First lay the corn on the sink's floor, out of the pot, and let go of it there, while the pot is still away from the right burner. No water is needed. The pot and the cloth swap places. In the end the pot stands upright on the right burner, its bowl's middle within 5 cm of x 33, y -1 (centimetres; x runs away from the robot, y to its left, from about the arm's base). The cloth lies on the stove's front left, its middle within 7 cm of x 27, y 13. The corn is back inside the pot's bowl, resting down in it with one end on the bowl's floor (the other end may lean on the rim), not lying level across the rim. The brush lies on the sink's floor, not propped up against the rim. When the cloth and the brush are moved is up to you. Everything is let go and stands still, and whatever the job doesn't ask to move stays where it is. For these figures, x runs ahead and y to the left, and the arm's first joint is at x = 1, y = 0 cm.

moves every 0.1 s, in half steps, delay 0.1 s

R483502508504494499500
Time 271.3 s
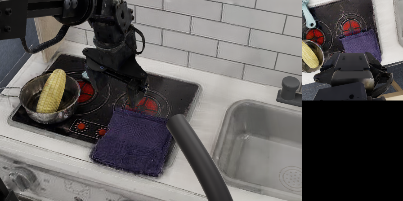C545 R490624372506599512416499554056

R468500513509488493500
R431506526518476490500
R402510534522466489500
R393516537522462487500
R395518537522462485500
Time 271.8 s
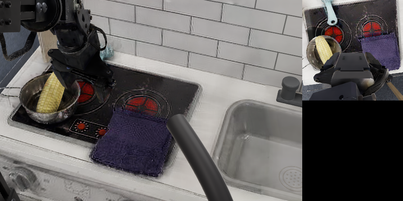C545 R478626377507597522411497545056

R422520525516470488492
R447520514509478493492
R477510505505490495495
R494502501503494496500
hold
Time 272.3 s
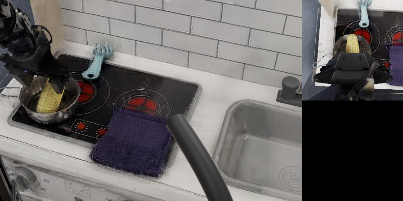C545 R461629384508593537404498527049

R504496499
R502496498
R502496498
R504498501
R502498500
hold
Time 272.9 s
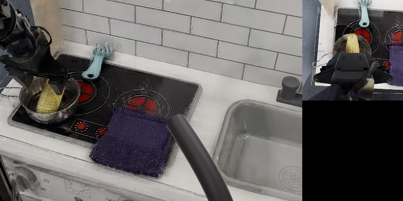C545 R461630384508593537403498526049

R503514505
R504528513
R504542515
R506550515
R506542511
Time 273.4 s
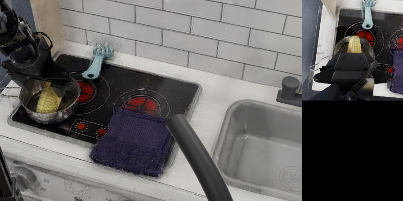C545 R461635386508592539403499522049

R509532509
R505516507500504500460
R503506505500504500460
R503500505500504500465
R502500502500502502469
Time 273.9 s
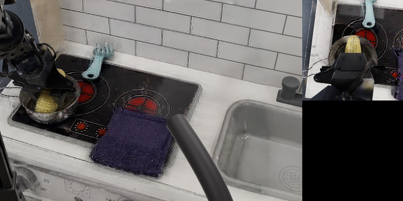C545 R461640387509592538403500523031

R502500502500502502470
R504500503500504500470
R505488509
R506476513
R510454516
R510438514
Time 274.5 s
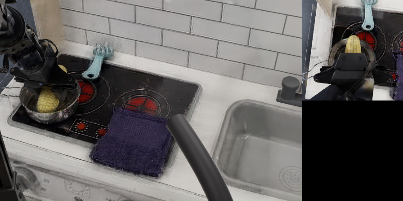C545 R462639389509593536403501523031

R508442511
R507452509
R504474503
R502486502
R500492502
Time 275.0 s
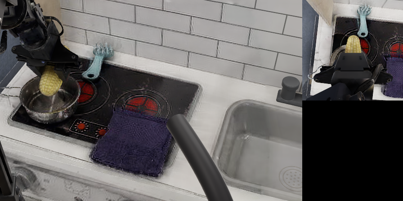C545 R464630390510593536403501523031

R498494500
R500494500
R500494500
R500494502
R500496502
hold
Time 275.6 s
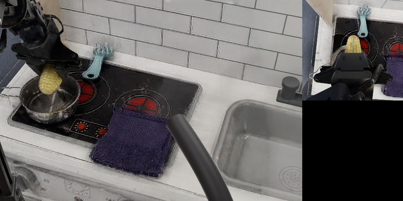C545 R464629390510593536403501524031

hold
hold
R517500494498504502490
R534502487495510503490
R572506476493522505490
R596510468489530508490
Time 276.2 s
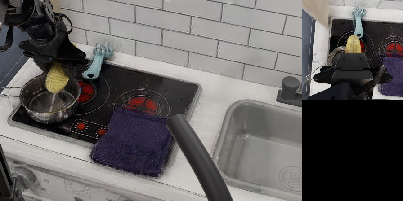C545 R469628390509593536404499528031

R620512457484538510490
R628512454484540510490
R632512453484542510490
R632514453484542512490
R632514457486542512490
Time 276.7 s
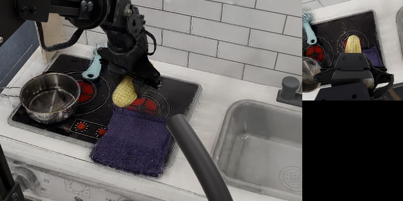C545 R498629380510597522417496556031

R632516455484542512490
R630516457484542512490
R630516457484540512490
R626532456484538510490
R622548457486536510490
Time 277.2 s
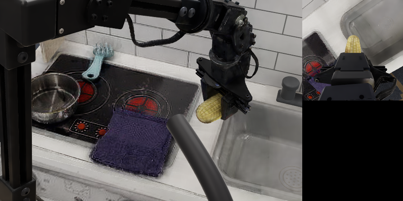C545 R530631371506600508441497581031

R577588469491522509490
R541618482493508503490
R511608492
R497590495
R496560497
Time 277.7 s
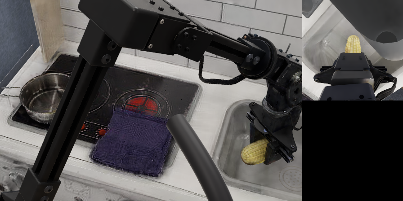C545 R545651366502600503454498589031

R496542497
R496528497498498500514
R496518497498498500512
R496512497498498500510
R494510499
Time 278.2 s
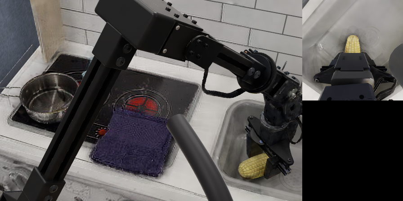C545 R545656366502600503454498589041

R494510499
R496510497
R496510497
R496506497
R496504499
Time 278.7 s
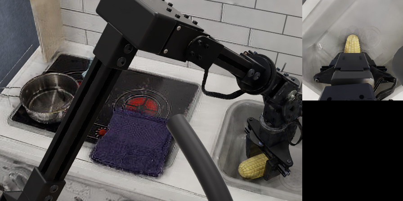C545 R545657365502600503454499589041

hold
hold
R500482502500498500500
R500464502502494502500
R500428502504488503500
R500398502505486505500
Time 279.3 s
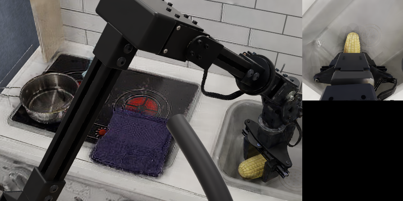C545 R544656364500600501450499587041

R479380507508484503500
R453382515510484503500
R414422522509482505493
R380460529509480507493
R362486532507478509495
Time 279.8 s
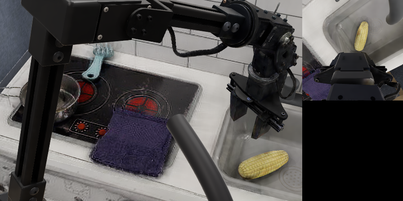C545 R533633367496600505438494578037

R362492532507478507500
R366488531509480505500
R366488531509480507500
R366490529507480507500
R366490529507480507500
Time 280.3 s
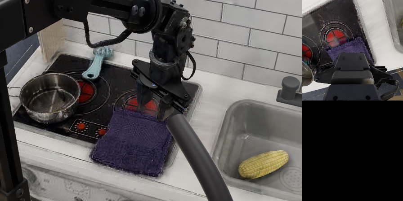C545 R499632374488599507424487564035

R377496528507480507500
R389500528507482507500
R420506520505488505500
R445508514505492505500
R473506508
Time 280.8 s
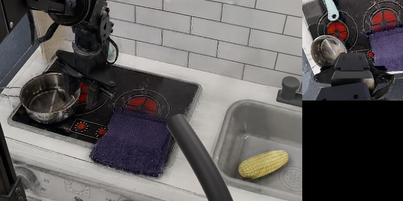C545 R474633380484598509416481551035

R490500502
R498498502
R498496502
R498496502
R498496502
hold
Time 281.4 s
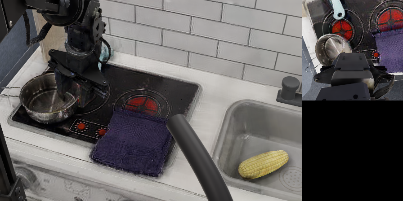C545 R472633380483598510416480550035

hold
hold
R498510502
R495522503
R496530501
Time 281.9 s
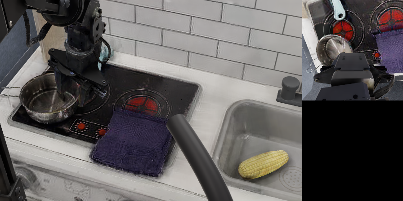C545 R472633381482598512417479551035

R492534499
R492530501
R492526501
R496516499498496500465
R496508497498496500465
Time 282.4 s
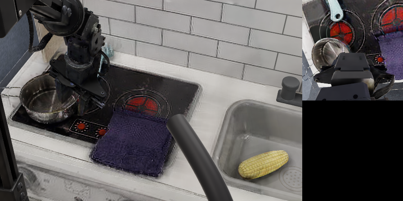C545 R471639382482598512418479553028

R496502497498496500480
R498502498498498500493
R498502498500496500493
R498502500500496498493
R498482500
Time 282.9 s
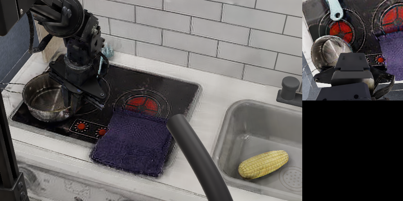C545 R471640382482598512417479552007

R498464500
R498454500
R502450502
R503464509
R503482507
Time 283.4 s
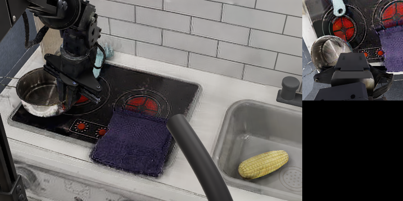C545 R470634380481598509418479553007

R504492503
R504494503
R504492503
R504492503
R502494502
R502496502
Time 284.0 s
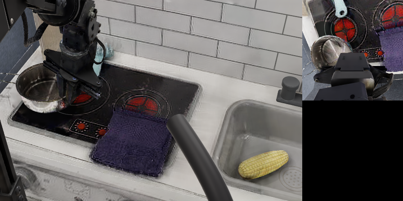C545 R470633381481598509417479552007

hold
hold
R518500503500494500493
R535500507500490502494
R570500517500482500493
R600500521500478500494
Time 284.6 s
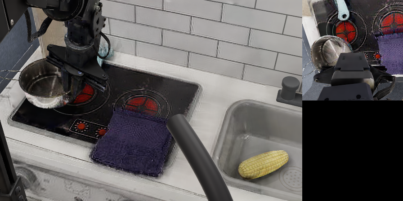C545 R474631383481598510413479544007

R621504526498474502493
R634506526498470502494
R633510528498470500494
R630514523498472500494
R585538515498484502494
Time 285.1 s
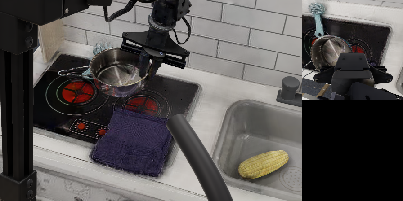C545 R502630390480598505404479517007

R544564504
R514558498
R506540501
R502522500500500500526
R502514498502500500525
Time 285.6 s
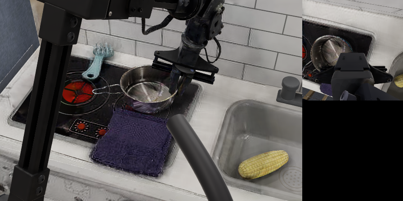C545 R511640391478597502404478514010

R502510500502500500519
R500508500
R500506500
R500506500
R500506498
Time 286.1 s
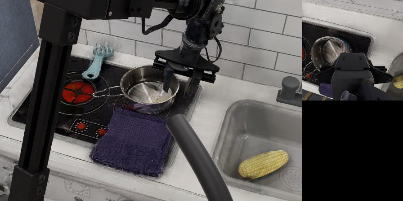C545 R512640391479598503403479514031

R500504498
hold
hold
R500486500498506498500
R504470499499514496500
R518448490499530494500
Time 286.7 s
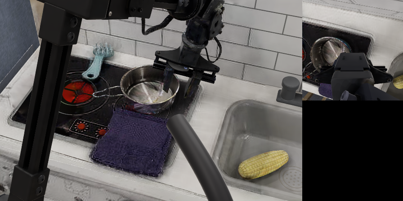C545 R512640391479598503404479516031

R535430483497540491500
R563454459496548489516
R588490436496554487516
R598508424496556487509
R599510420496558487500
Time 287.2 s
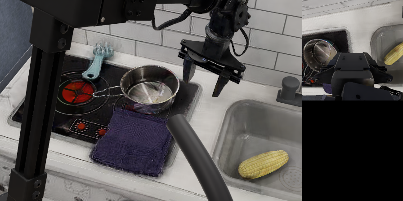C545 R524632383488599506415487551046

R592518425496556487500
R590526426496556487500
R563550443496550489500
R538574461495546493500
R511570477494532497500
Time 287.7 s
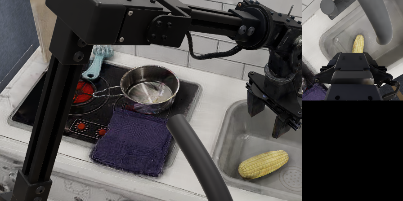C545 R545637368505600507447496585047

R500552488496520499500
R499524496498510500500
R500508498
hold
hold
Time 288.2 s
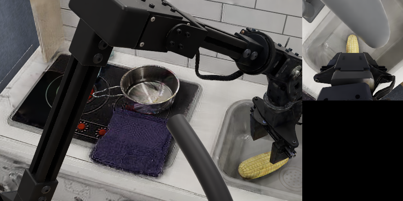C545 R546646366506600505458498591047

hold
hold
R500516500
R502532500
R502544500
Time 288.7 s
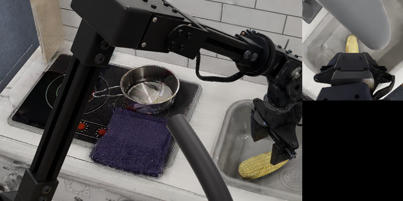C545 R546648366507600505459498591047

R500550500
R500542500
R500532500
R500516500500500500460
R500506500500500500460
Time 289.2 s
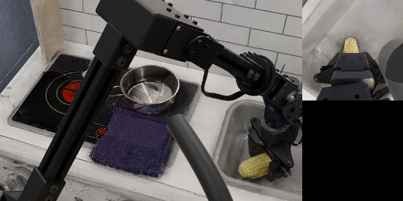C545 R547657365506600504459499591047

R500500502500500500467
R500500500500500500470
R500500502500500500470
R500500500500500500471
R500484500
R498468500
R498446500
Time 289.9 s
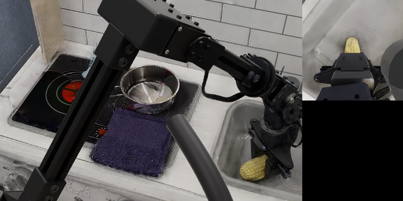C545 R546658365506600504459499591030

R494430497
R498432500
R498448500
R498472498
R500486500
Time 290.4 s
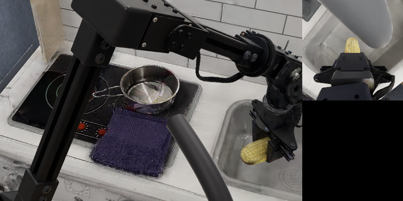C545 R545647365505600504459499591030

R500492500
R500492498
R500492500
R500492500
R500496498
hold
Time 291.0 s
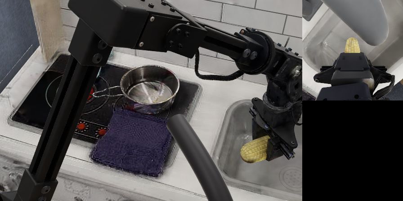C545 R545646365505600503459499591030

hold
hold
R493484503503496496490
R487468504505490495490
R471442516510482489490
R454428525512476486490
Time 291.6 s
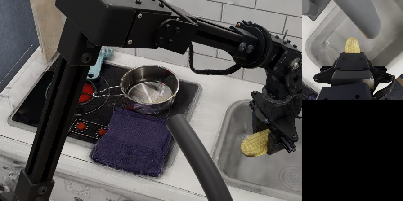C545 R544641365508600506457498590030

R428430548515470482490
R410440563517466480490
R398468576519464479490
R393488579519464479490
R392496577517464480490
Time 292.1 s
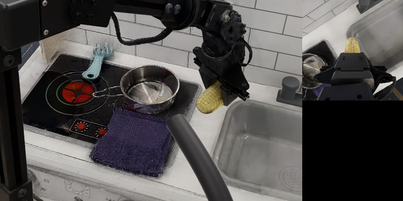C545 R528628376518596520437496577030

R392498577515462482490
R409520565514470486490
R425544554512478490490
R460558526503488494490
R483560508498494500490
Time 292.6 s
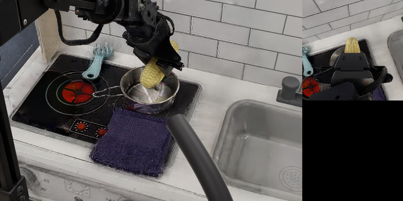C545 R504630394527588539419499559030

R496548497
R498534498
R500520500500500500516
R500512500500498500516
R500508500500498500513
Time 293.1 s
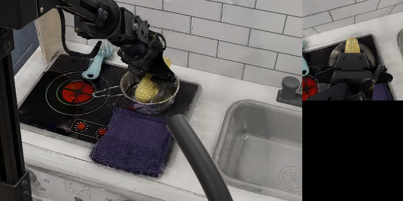C545 R503637394526589538418500558037

R500508500
R498508500
R500506500
R500506498
hold
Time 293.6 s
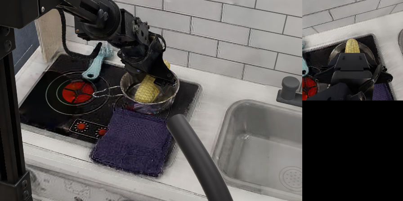C545 R503638394526589538418499557044

hold
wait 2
R498480498496498501500
R496462497490496502500
R481442475477496505500
R467426461473494506500
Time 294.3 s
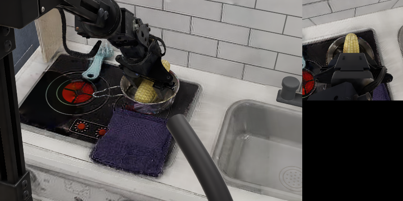C545 R502638391524593529416504555044

R441448435471490506500
R420480413467488507500
R424522414463488507500
R442548431465488507500
R465552462475492506496
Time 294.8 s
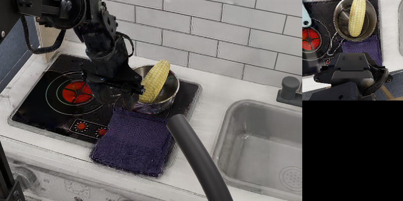C545 R489631376518598506412513546044

R486546484481496503500
R495528495490500502500
R496510499
R497498504
R498498502
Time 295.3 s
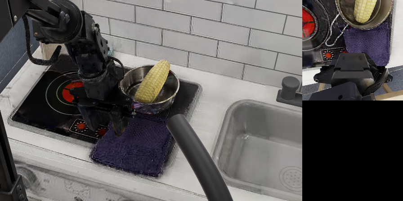C545 R485640370515599493410517540041

R495498503
R497498504
R498498502
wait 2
R500506502
R500512502
R500512500
R499514496
R497516493
R499516492
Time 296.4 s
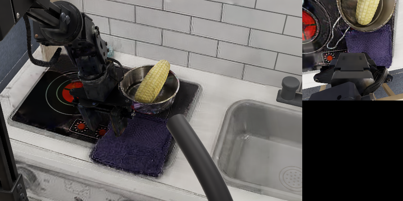C545 R485641371515599495410516541041

R499516492
R499516492
R499512492
R499512492
R499518492
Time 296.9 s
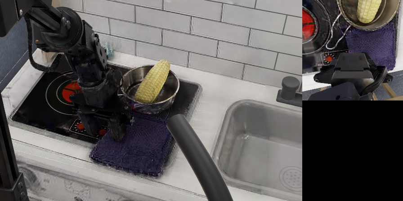C545 R485643371515599495410515542041

R499516492
R500500500500500500500
hold
R499502496
R499500496
R501502496
R501502496498500500460
R499502496498500500460
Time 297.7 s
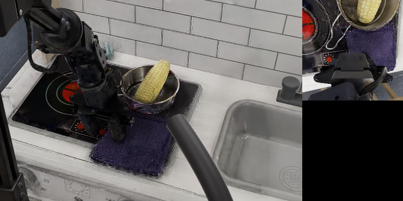C545 R485643371516599496411516542034

R499502496498500500474
R501508492496500501486
R501508492496500501491
R501506492496500501492
R499506494498500500492
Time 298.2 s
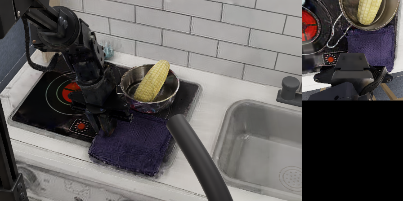C545 R485643371516599498410516541009

R496492497
R494480499
R496474501
R493470503
R495480505
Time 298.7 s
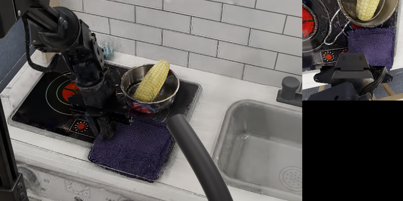C545 R484643369516598493411518541009

R497482510
R497488508
R497488508
R497488506
R497488508
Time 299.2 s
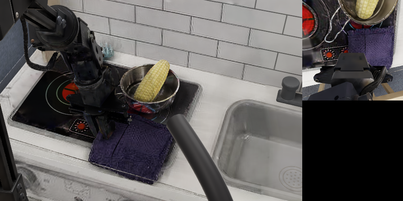C545 R484642369516598493411518541009

R497490506
R499496504
R499496504
hold
hold
R483500508
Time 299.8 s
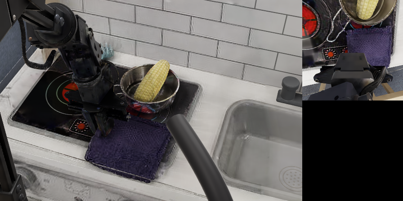C545 R484641369516599494410517541009

R463498515
R427498528
R402500536
R386498548
R385502550
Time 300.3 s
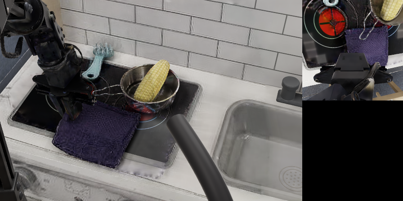C545 R469638377516599497411516542009

R411510543
R436520533
R463528519
R474530512
R487522506498502500518
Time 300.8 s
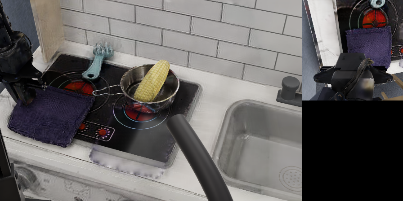C545 R451640385516599496410516540009

R496514501498500500518
R500506500498502500513
R500506500
R500506500
R500506500
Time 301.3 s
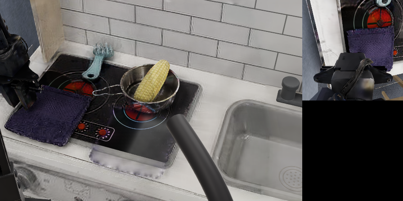C545 R450642386516599495410517540025

hold
hold
hold
hold
R502482500502496502500
R500460500506494503500
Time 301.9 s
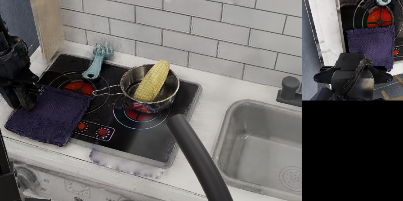C545 R450643385516599494410517541025

R525444524511490506500
R550434544513484508500
R583456569515486510513
R611480583517488511513
R609496583515490508507
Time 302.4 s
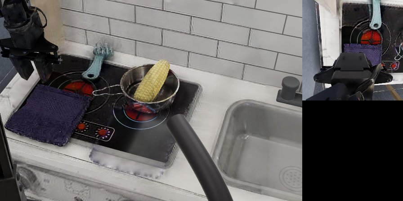C545 R459632395509599505404508527033

R600508577513492508500
R568516557509494505500
R549516540508496503500
R524508518
R511502508
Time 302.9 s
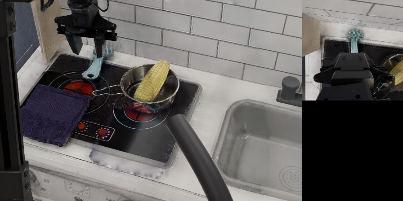C545 R475634409503599513402500521037

R508498503
R506498503
R506498503
R508500501
R506500501
R504498501
hold
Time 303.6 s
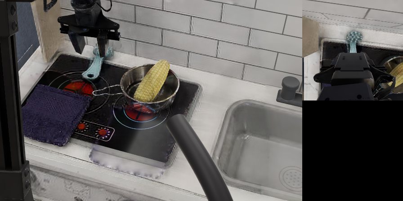C545 R477634410503599514402500521037

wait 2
R502514502
R501528504
R501542504
R500550502
R502542500
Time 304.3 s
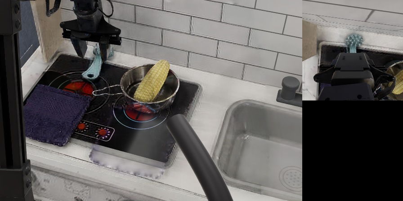C545 R477638412503599516402500521037

R500534500
R500520498498500500463
R499510496498500500463
R498502498500500500477
R500502498500500500481
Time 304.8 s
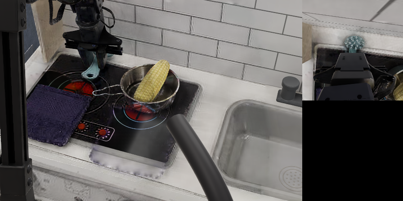C545 R477643412503599516402500521020

R500502498498500500481
R499504496498500500481
R500484498
R500466500
R499440496
R498420490
R497420493
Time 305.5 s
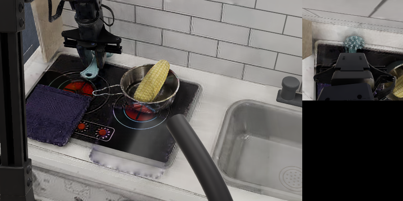C545 R477640410503599512402500521020

R495440491
R497472491
R499488496
R496494497
R496496497
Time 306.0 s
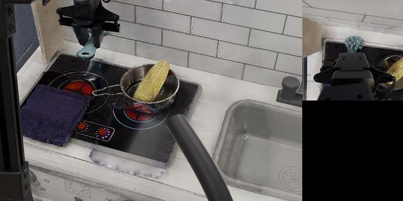C545 R477630410503599515402500521020

R498496498
R499496496
hold
R498496500
hold
hold
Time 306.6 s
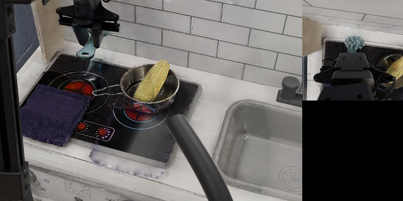C545 R477630410503599514402500521020

R516494490
R532492478500502500490
R565484459
R591482443500506502490
R611486432500510502490
R620490427502510500490
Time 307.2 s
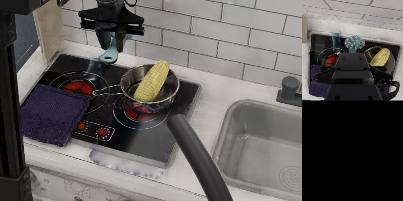C545 R489626401503599514402500520020

R621504423500510500490
R619510423500512500490
R618514425502512500490
R620516425502510500490
R623518423502510500490
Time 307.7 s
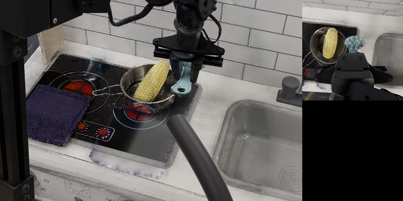C545 R517626383503599513403500524020

R621520423502512500490
R609548431502510500490
R600574438502508500490
R560608460500506502490
R527628480
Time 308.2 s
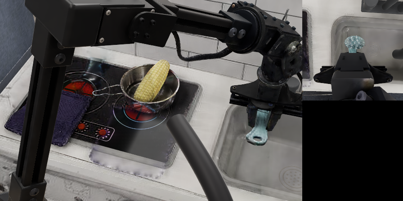C545 R543636366505599514404500529020

R505612495
R496592497
R496562499
R496544499
R496526499500500500515
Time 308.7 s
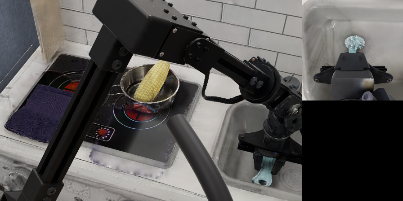C545 R546656364505599514405500531020

R498516502500500500515
R498508502502500500512
R498508500
R498508500
R500508500
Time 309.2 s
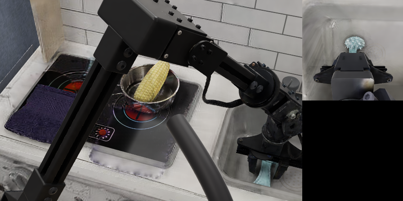C545 R546658364505599515405500531033

R498506500
R498504500
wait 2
R502484500
R500468500
R500436500
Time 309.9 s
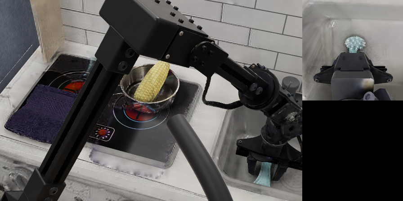C545 R546659364505599515405500531033

R500410500
R506394503
R506396499
R506420499
R508440499
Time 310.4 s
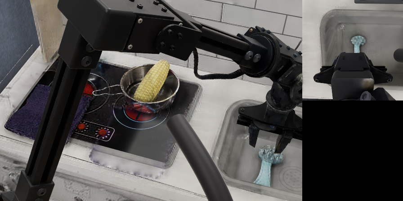C545 R544640365501599516405496531033

R504468499
R504484499
R503492496
R503492496
R505492497
R502492498
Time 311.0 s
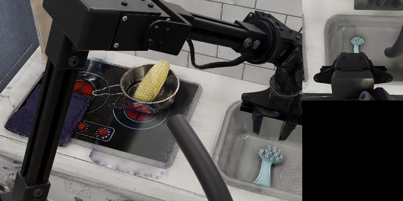C545 R544636365502599516405497530033

R502492500
R502494498
hold
hold
hold
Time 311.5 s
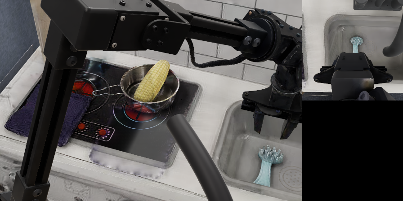C545 R545635365503599515405498530033

hold
hold
hold
hold
hold
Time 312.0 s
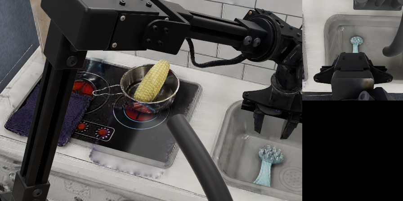C545 R545635365503599515405498530033

hold
hold
hold
hold
hold
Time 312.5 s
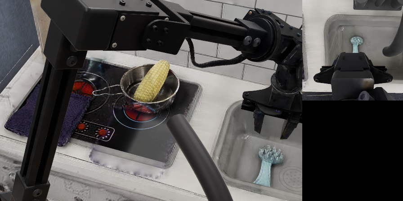C545 R545635365503599515405498530033

done
